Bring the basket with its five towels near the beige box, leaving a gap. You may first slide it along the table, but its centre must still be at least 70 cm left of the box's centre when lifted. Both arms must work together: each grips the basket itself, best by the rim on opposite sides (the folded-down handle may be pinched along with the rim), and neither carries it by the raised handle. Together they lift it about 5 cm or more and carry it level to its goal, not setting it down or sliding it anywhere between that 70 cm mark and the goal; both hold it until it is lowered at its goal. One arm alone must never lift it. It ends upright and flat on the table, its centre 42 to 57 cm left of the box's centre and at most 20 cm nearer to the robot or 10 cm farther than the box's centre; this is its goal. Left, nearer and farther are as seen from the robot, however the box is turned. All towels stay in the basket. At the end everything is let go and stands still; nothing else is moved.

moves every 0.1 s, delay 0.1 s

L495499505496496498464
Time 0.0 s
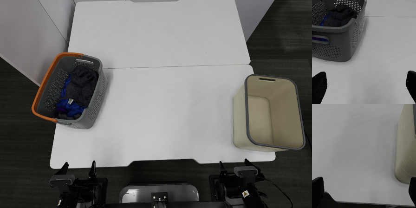C568 R579701267497563577600497506100 L427692264497548588600499504100

L491498510493492496464
L482497519488485493478
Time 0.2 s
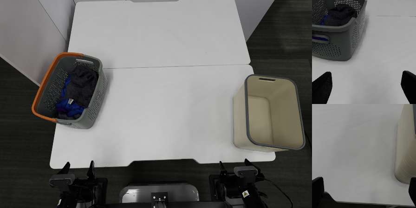C568 R579701267497563577600497506100 L426692264496550586600499505078

L475494525486479490495
L469492532486475490500
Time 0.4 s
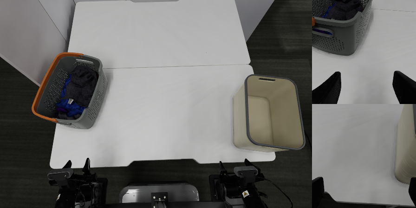C568 R579701267497563577600497506100 L424692267491558581599496514065

L466491536486473490500
L462493540488472491500
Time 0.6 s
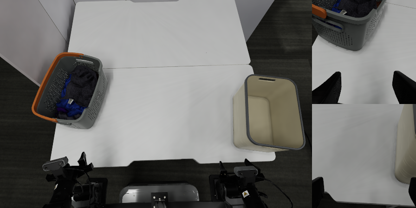C568 R579701267497563577600497506100 L419692272484566573596492528065

L459495542489472491500
L453498546491471492500
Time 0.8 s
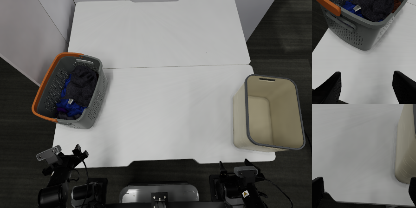C568 R579701267497563577600497506100 L413691278477573564590491543065

L449500549492470493500
L443505552494469494500
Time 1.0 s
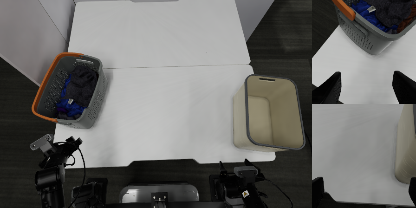C568 R579701267497563577600497506100 L406691285471578555581490558065

L437509554495469495500
L432514553497469496500
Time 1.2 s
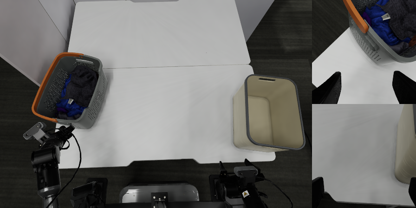C568 R579701267497563577600497506100 L398692293465582545569491571065

L429518552499470497500
L437519544501475498500
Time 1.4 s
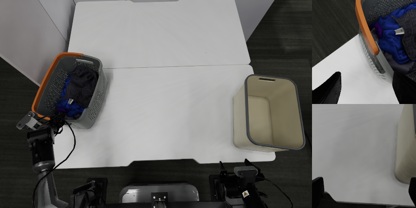C568 R579701267497563577600497506100 L387695302460585535556492583065

L445516536502479500500
L460512525502486501500
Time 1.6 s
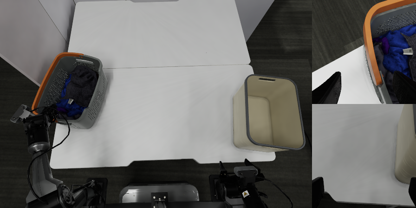C568 R579701267497563577600497506100 L377699309457586529543492590065

L471508518502490501500
L483504510502494501500
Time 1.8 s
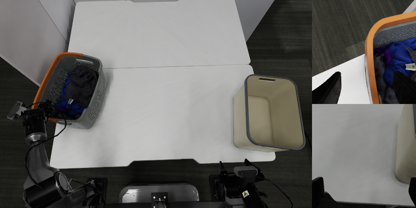C568 R579701267497563577600497506100 L371701313455585526536492593065

L491501506501497501500
L495499504
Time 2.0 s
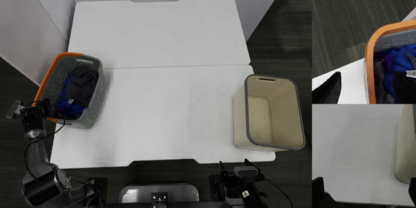C568 R579701267497563577600497506100 L369702315454585525534491594065

L496499503
L497499502
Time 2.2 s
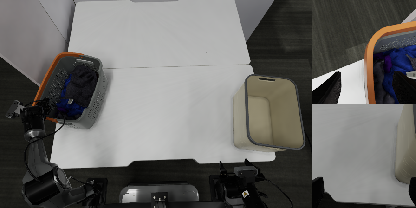C568 R579701267497563577600497506100 L369702315454585525533491594065

L497500502
L497500502
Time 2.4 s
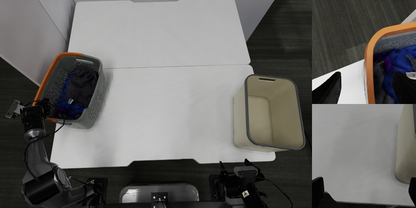C568 R579701267497563577600497506100 L369702315453585524533491594065

L498500501
hold
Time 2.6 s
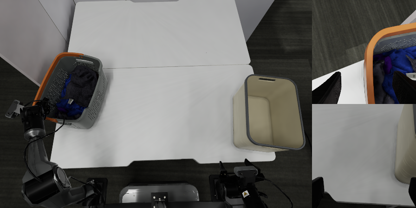C568 R579701267497563577600497506100 L368702315453585524533491594065

hold
hold
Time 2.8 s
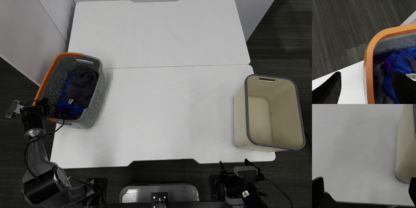C568 R579701267497563577600497506100 L368702315453585525533491594065

hold
R498493507496499501465 L499511504500500497500
R496486513492497502465 L498523507499500495500
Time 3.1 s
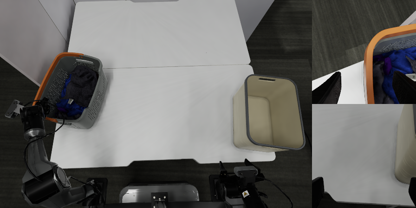C568 R579701267497564577600497506093 L368702315453585525533491594065

R491474528489496503478 L498532508498500492500
R487465541488495503500 L498537508497501491500
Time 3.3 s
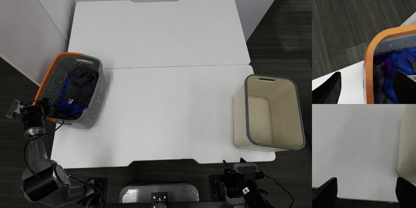C568 R578700269495569572600499508067 L367706317455586524532491594065

R482464552490495502500 L499534506497501492500
R477467556491495501500 L499530505498502493500
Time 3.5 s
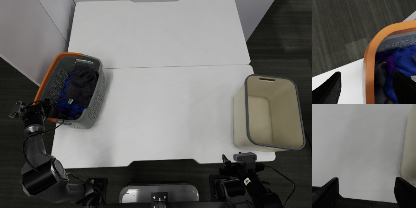C568 R576695275491575565599502511065 L366712318459589522531491595065

R473473556494496501500 L500521504499502495460
R470478556495496501500 L501515502499501496460
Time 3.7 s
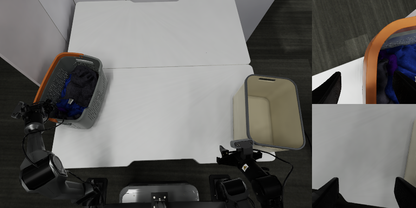C568 R572690283489579560599503514065 L366716318462590521531491595058

R466482555496497501500 L502509501499501497460
R463485555497496500500 L503505500500501498469
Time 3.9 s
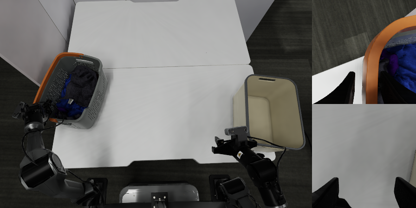C568 R568688292487582556599504516065 L365718319463591521531491594026

R459489553499496501500 L503502500500501498481
R458491551500497501500 L503502500500501499487
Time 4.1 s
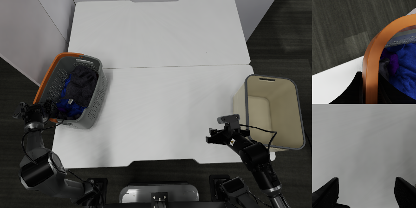C568 R562686300486584552598505519065 L365719319464591521532491594014

R455494549500497501500 L503502500500501499487
R453496548501497501500 L502502500500501499487
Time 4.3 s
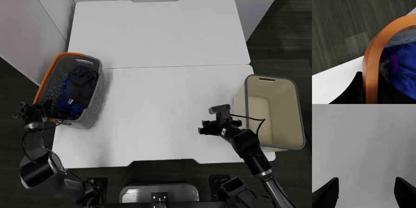C568 R555686308485585550598505521065 L365719319464591521532491594014

R451498545502496502500 L504502499500504499490
R449500543502496502500 L506502498500508499490
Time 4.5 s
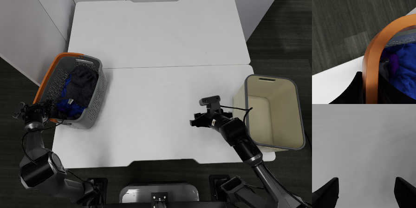C568 R547687315484586549597505522065 L365719319464591521532491594014

R447502540502496502500 L510502498499515499490
R445503538502496503500 L513502498499521500490
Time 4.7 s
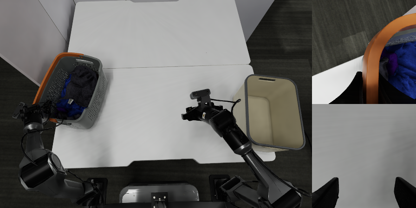C568 R539688322482586548597506525065 L365719319465591523535489593014

R444505535503496503500 L517502498498525500490
R443506533504496503500 L521503499497528500490
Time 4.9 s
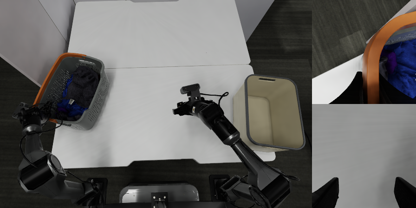C568 R530689328481586547596507527065 L366719319468591527543488590014

R441507530504496504500 L523503501497528500490
R440508527504496504500 L525503502497528500490
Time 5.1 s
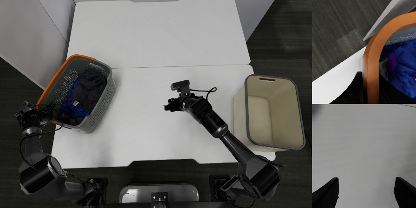C568 R521692333479586547595508529065 L368719319472591532555488583014

R439509524504496505500 L527503503497527500490
R439510522505496505500 L529503504497527500490
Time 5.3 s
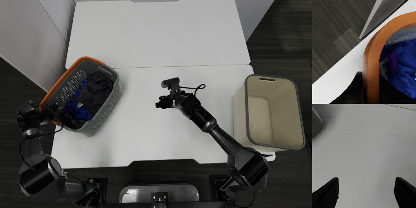C568 R512694337476585547595509531065 L371719320476591535566488575014

R438510519505496505500 L532503505497527500490
R438510516505496506500 L536503506498528500490
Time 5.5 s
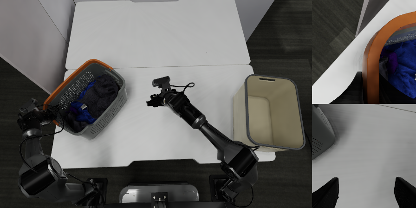C568 R502697340474584547594510533065 L374719321480590538574489566014

R445508512505497506500 L536503506497527500490
R453506509504497505500 L535504505497525500490
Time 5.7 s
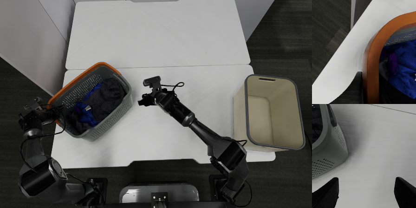C568 R493700342471583548593512536065 L378719323485590540582489556014

R466502507504498504500 L530503503497519500490
R474499505504498504500 L525503500497515499490
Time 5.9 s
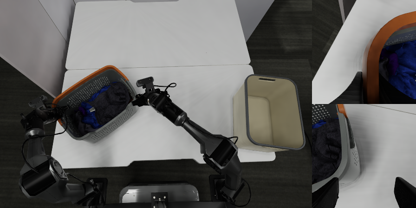C568 R486703343469582548592513537065 L382719325489590542588489546014

R485496504503499503500 L519504497497510499490
R491494504503500503500 L515503496497508499490
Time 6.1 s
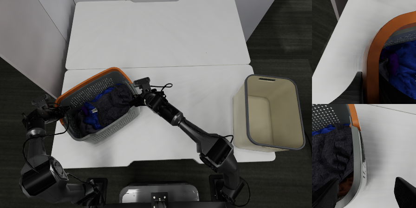C568 R483704343468581548592514538065 L384719325491590543590489542014

R495493503503500502500 L512503495497506499490
R495493503503500502500 L511503495497505499490
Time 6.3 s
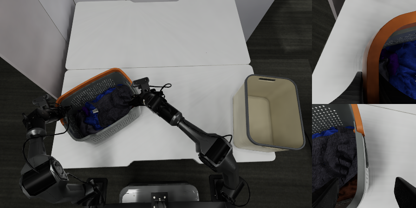C568 R482704344467581549592514538065 L384719326492590543591489540014

R495493503503499502500 L511503495497505499490
R495493502502499502500 L511503495497505499490
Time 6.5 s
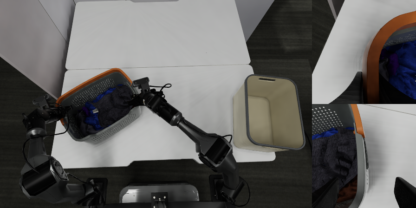C568 R482704344467581549592514537065 L385719326492590543591489540014

R497494502 L510503495497504499490
R498496501 L507503496497503500490
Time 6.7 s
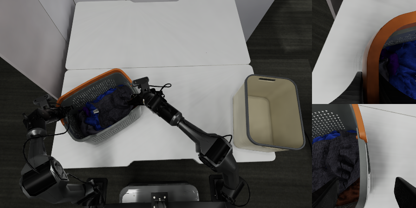C568 R481703344466580550591515538065 L385719325492590543592489539014

R499498500 L505502497498502500490
L503502497
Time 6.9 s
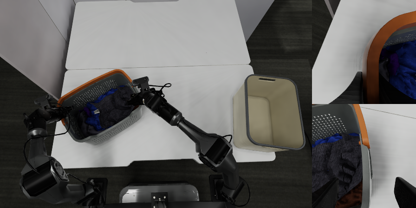C568 R481702344466580550591515538065 L386719325493590543592489538014

L502502497
L501502497
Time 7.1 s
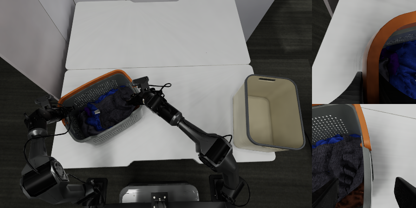C568 R481702344466579550591515538065 L387719325493590543592489537014

L500502498
L500502498
L500502498
L500502499
L500502498
L500502499
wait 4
R497508508500499499500
R494515515499497499500
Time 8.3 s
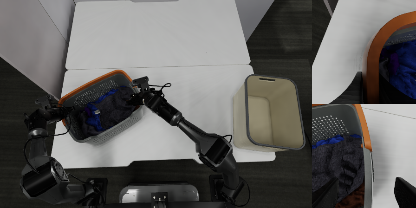C568 R480702344465579550591515538065 L387719325493590542592489537014

R493523516498498499500
R495529513497499498500
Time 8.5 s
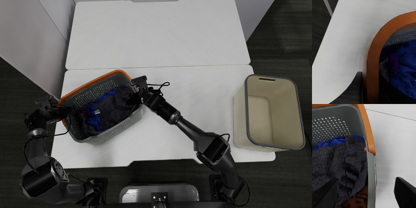C568 R478704346464579549590515541065 L387719325493590542592489537014

R497526510
R497522508
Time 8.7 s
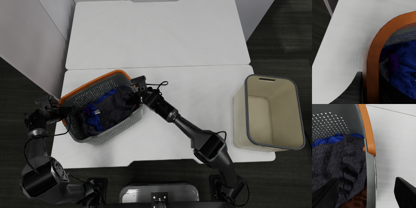C568 R478709348465581547590515541065 L387719325493590542592490537014

R498515507499500500460
R499510506500500500460
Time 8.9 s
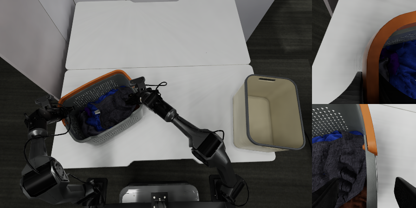C568 R477712348465581547590515541058 L387719325493590542592490537014

R501506505500501500460
R502503504500501500470
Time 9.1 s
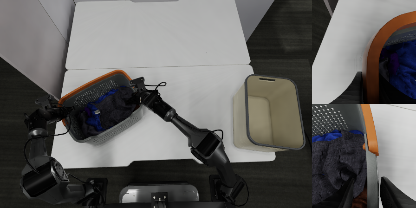C568 R476713349465582546590515541025 L387719325493590542592490537014

R501502503500501500482
R500502502500501501489
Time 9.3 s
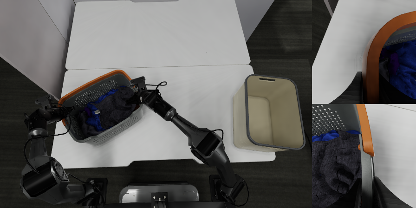C568 R477714349466582546590515541012 L387719325493590542592490537014

R500502502500501501489
R500502502500501500489
R499501502
R500501502
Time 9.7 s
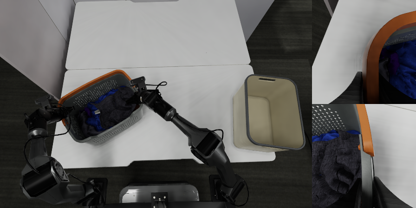C568 R477714349466582546590514541012 L387719325493590542592490537014

hold
hold
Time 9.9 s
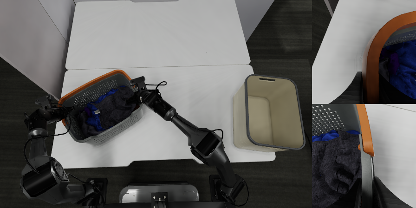C568 R477714350466582547590514541012 L387719325493590542592490537014

R500493500 L500492500
R500485500 L501484500
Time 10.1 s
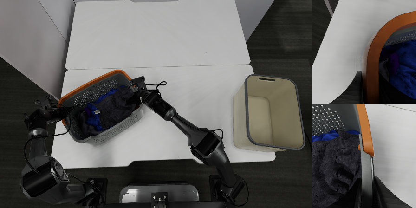C568 R477714350466582547590514541012 L387719325493590542592490537014

R500472500 L501472500
R501460499 L500459501
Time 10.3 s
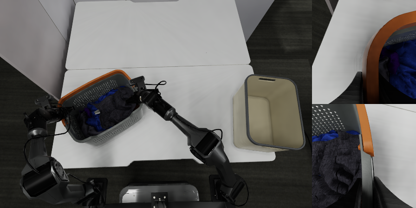C568 R477713350467582546590513541012 L387719324494591540592490538014

R500453500 L500452504503501501490
R499448502502500504490 L499447508506501502490
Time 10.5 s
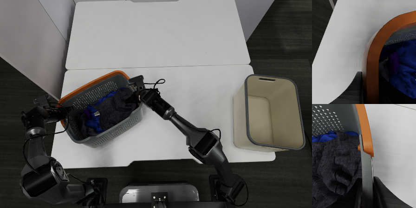C568 R477711348469585544591512541012 L387716322495593536592490539014

R499452504504500505490 L499451510508501503490
R499458504504500505490 L499456510508501503490
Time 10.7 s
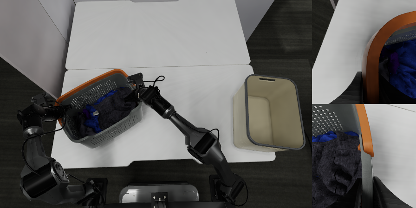C568 R477706348470585543591512541012 L387711322495594534592490539014

R499467504504500505490 L499465510508501503490
R499472504504500505490 L500471510508501503490
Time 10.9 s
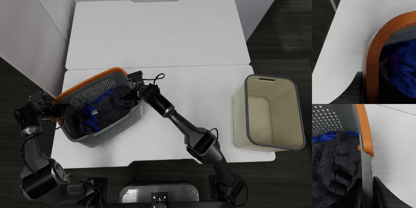C568 R477703348470585543591512541012 L387708322495594534592490539014

R499476504504500505490 L500474511509501503490
R499476504505500505490 L500475511509501503490
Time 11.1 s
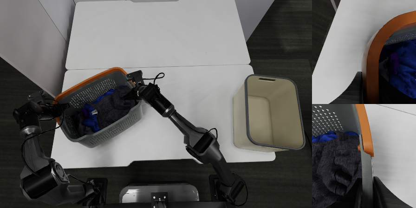C568 R477702348470586542591512541012 L387708322495594534592490539014

R499476505505500505490 L499475512509501503490
R499476505505500505490 L499475512509501503490
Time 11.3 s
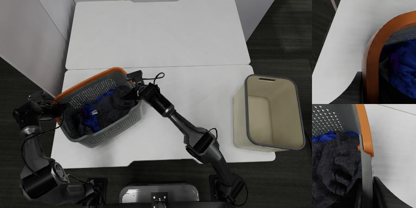C568 R477702348470585542591512541012 L387708322495594534592490539014

R499478504504500505490 L500477511509501503490
R500482503503500504490 L500482509507501502490
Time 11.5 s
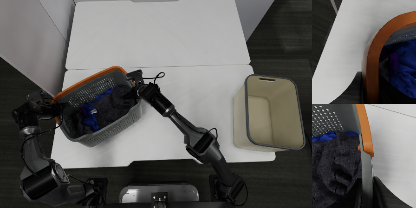C568 R476700349469584544590512541012 L387705322494593536592491539014

R500488501502500503490 L500489507505501502490
R500494500 L501495505503501501490
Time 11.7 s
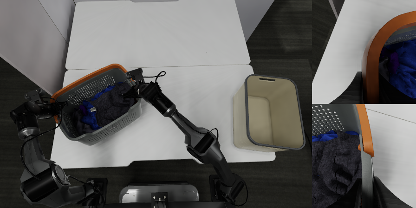C568 R477698349467583545590513542012 L387703323494592539592490539014

R499498500 L501499503
L500501503
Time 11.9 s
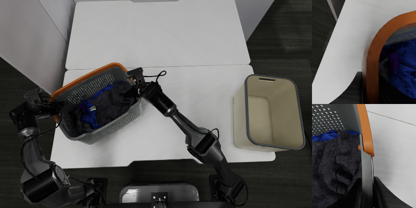C568 R477697350467582546590513542012 L387702324493592540592490538014

L500501502
hold
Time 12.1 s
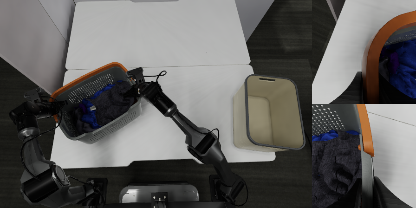C568 R477696350466582546590513542012 L387702324493591540592490538014

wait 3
R512502499 L512502500
R523502499 L524502500
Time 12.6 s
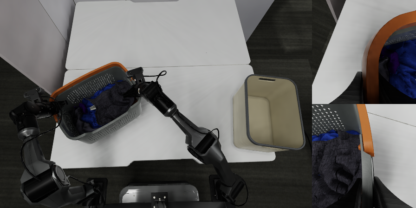C568 R477696350466582546590513542012 L387702324493591541592490538014

R542502498 L543501498
R554500499 L555499497
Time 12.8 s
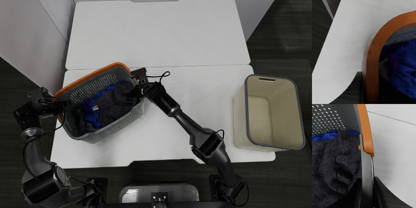C568 R482697349467582546590513541012 L392702325494591540592490537014

R560499499 L562498497
R562500499502500501490 L563498497501499501490
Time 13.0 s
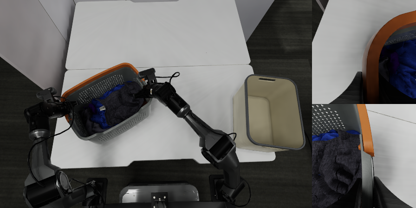C568 R492697349467583546590513541012 L401702324494591540592490537014

R561500499 L562498497
R560500499 L561498497
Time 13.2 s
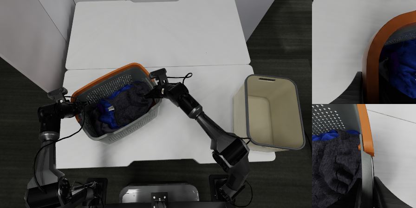C568 R503697348467582546590513541012 L412702324494591540592490537014

R560500500 L561499497
R560500500 L561499496
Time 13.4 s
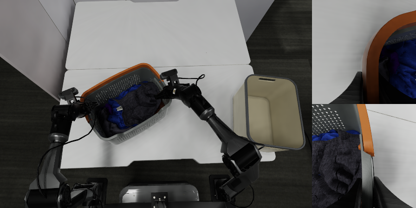C568 R514697348467582546590513541012 L423702324494591541593490537014

R559501499 L561499496
R559501499 L561499497
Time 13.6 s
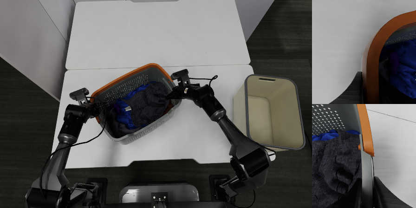C568 R524697347467582546590514541012 L434702323494591541592490537014

R560503500 L561501499
R560504501 L562504501
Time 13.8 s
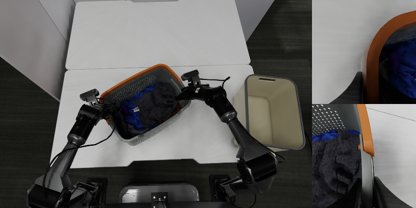C568 R535697346466582546590514541012 L444702322493591541592490537014

R549514500 L551515501
R539523500 L540524501
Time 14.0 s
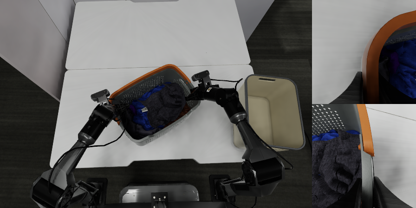C568 R545698346466582546590514542012 L455702322493591541592490537014

R523531501 L525534502
R514535503 L517539504
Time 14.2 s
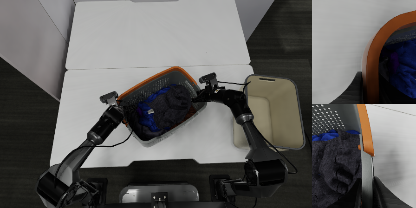C568 R552702345466582545590515541012 L461706321493591540592491537014

R505532504 L508538505
R499529504 L502535504
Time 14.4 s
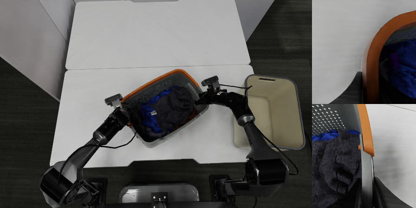C568 R555707345466582546590515541012 L464712321493591541592491537014

R496522504 L499527504
R495516503 L499522504
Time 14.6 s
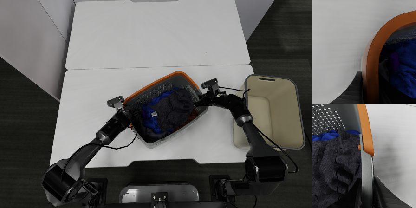C568 R555712345465582546590515541012 L465716321493591541592491537014

R495508503 L499514504
R496505502 L499511503
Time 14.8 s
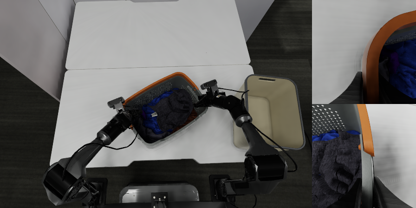C568 R555714345465581547590514542012 L465718321493591541592490537014

R495505501498499502490 L499509502
R495505501498499502490 L498509502
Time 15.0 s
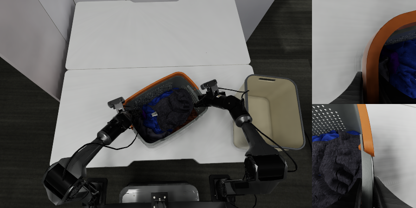C568 R555714345465581548590514542012 L465719321493591542592490537014

R495505500498499502490 L498509502
R495505500498499502490 L498509502
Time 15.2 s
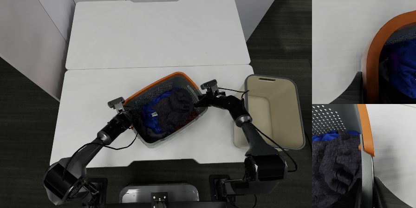C568 R555714346465581548590514542012 L465719321493591542592490537014

R495505500498499502490 L498508502
R496505500497500502490 L498507502
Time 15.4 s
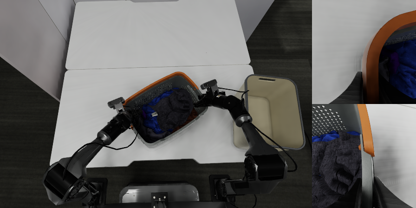C568 R555714346465580548589514543012 L465719321493591542592490537014

R496505499497500502490 L499506501
R497505498497500502490 L499506501
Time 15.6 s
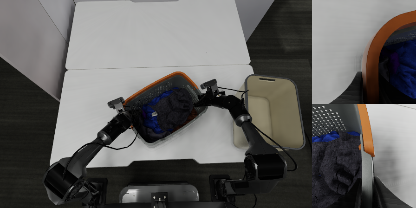C568 R555714346465580548589514543012 L465719321493591542592490538014

R497505497497500502490 L499506501
R497505497497500502490 L499506501
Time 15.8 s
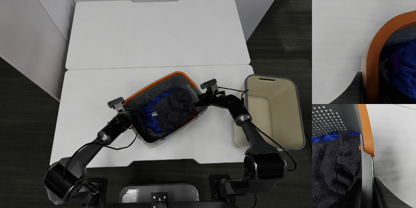C568 R555714347464580548589514543012 L465719321493590542592490538014

R497504497497500501540 L499506501500500501540
R498504497497501501540 L499506500500501501540
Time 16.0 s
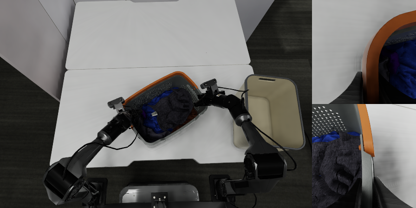C568 R555714347464580548589515542016 L465719321493590542592490537017

R500502495498498499540 L498501500500499500540
R503502492499494495540 L494493500500495499539
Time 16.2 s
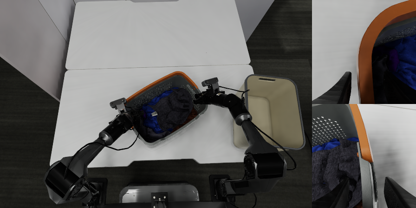C568 R554712348463579549591520536047 L466721321493590542594491533048

R507490490499493495526 L494474497501495500525
R511477488499493495511 L494458493503494500511
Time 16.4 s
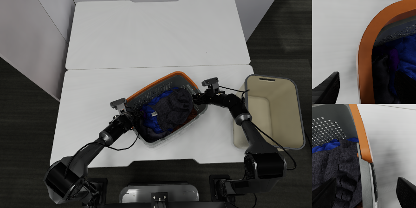C568 R554712348463579549591520536075 L466721321494590542594491533074

R515465484500493495500 L494443489507494501500
R516458482500494494500 L493437487511493502500
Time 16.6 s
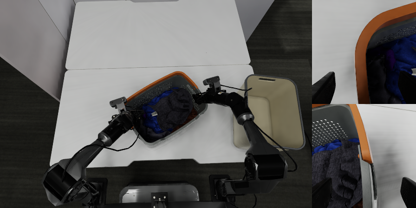C568 R555708348462579549590521537080 L467714320493589544594491532079

R515462481499494494500 L492441489514493504500
R514468481499494494500 L490446491515492504500
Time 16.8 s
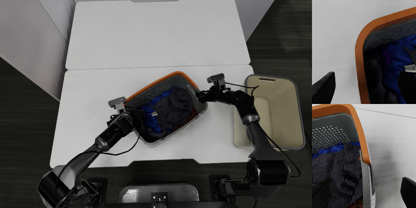C568 R557700347462578549590521538080 L467706318491587549595492531079

R512480483499495494500 L490459494513492503500
R510487485499495494500 L490469496511492501500
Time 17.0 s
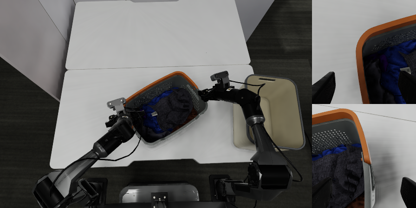C568 R559694345461578549590521538080 L467698317488582556595493530079

R508496488499495494500 L490481498507492500500
R506500489499495494500 L490487499504492498500
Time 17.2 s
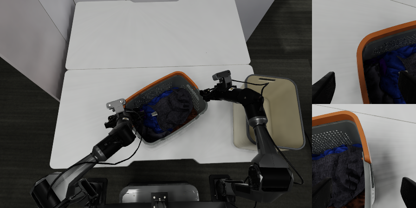C568 R559692345461578549590521538080 L467695316487579560595493530079

R506502490499495494500 L490491499502493498500
R505503491499495494500 L491492499501493498500
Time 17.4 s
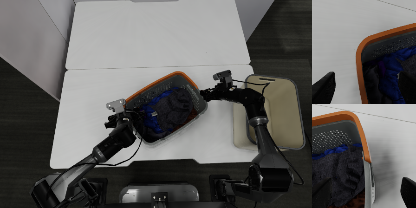C568 R560691344461578549590521538080 L467694316486578561595493531079

R505503491499495494500 L491492499501493498500
R505503491499495494500 L491492499501493497500
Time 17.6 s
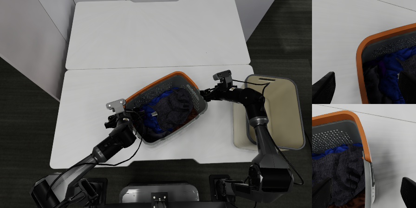C568 R560691344461578548590521538080 L467694316486578561595493531079

R504502493499496495500 L493493500502495498500
R503501495500497497500 L495495500501496498500
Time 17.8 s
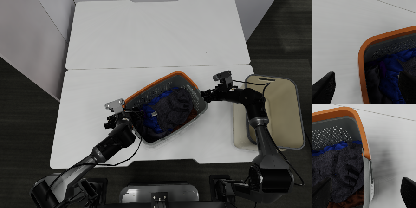C568 R560692343462580547590519540080 L466693316485578561594491534079

R502501498 L497498501
L498499501
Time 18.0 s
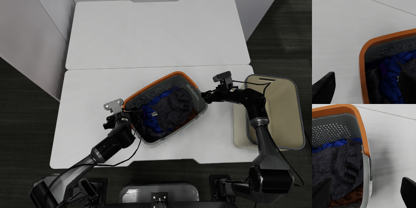C568 R561692342463580547590518541080 L466692316485578561593490535079

hold
hold
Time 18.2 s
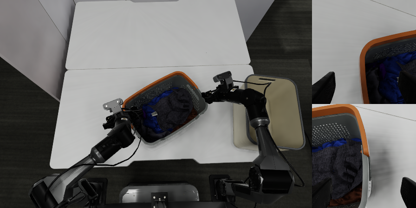C568 R561692342463580547589517542080 L465692316485578561593490536079

hold
hold
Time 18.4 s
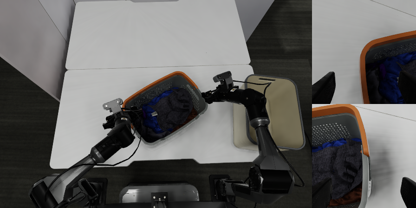C568 R561692342463580547589517542080 L465692316484577561593490536079

hold
hold
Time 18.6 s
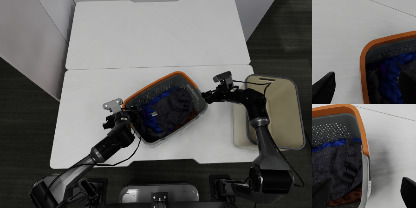C568 R561692342463580547589517542080 L465692316484577561593490536079

hold
hold
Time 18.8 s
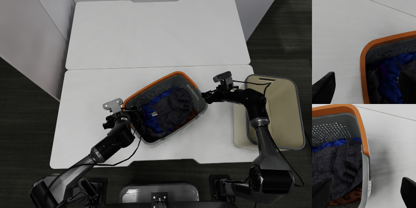C568 R561692342463580547589517542080 L465692316484578561593490536079

hold
hold
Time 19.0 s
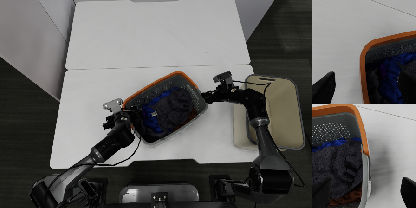C568 R561692342463580547589517542080 L465692316485578561593490536079

hold
hold
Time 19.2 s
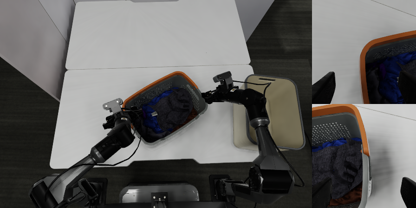C568 R561692342463580547589517542080 L465692316485578561593490536079

hold
hold
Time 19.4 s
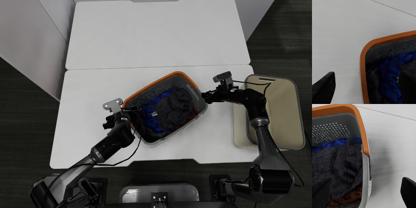C568 R561692342463580547589517542080 L465692316485578561593490536079

done
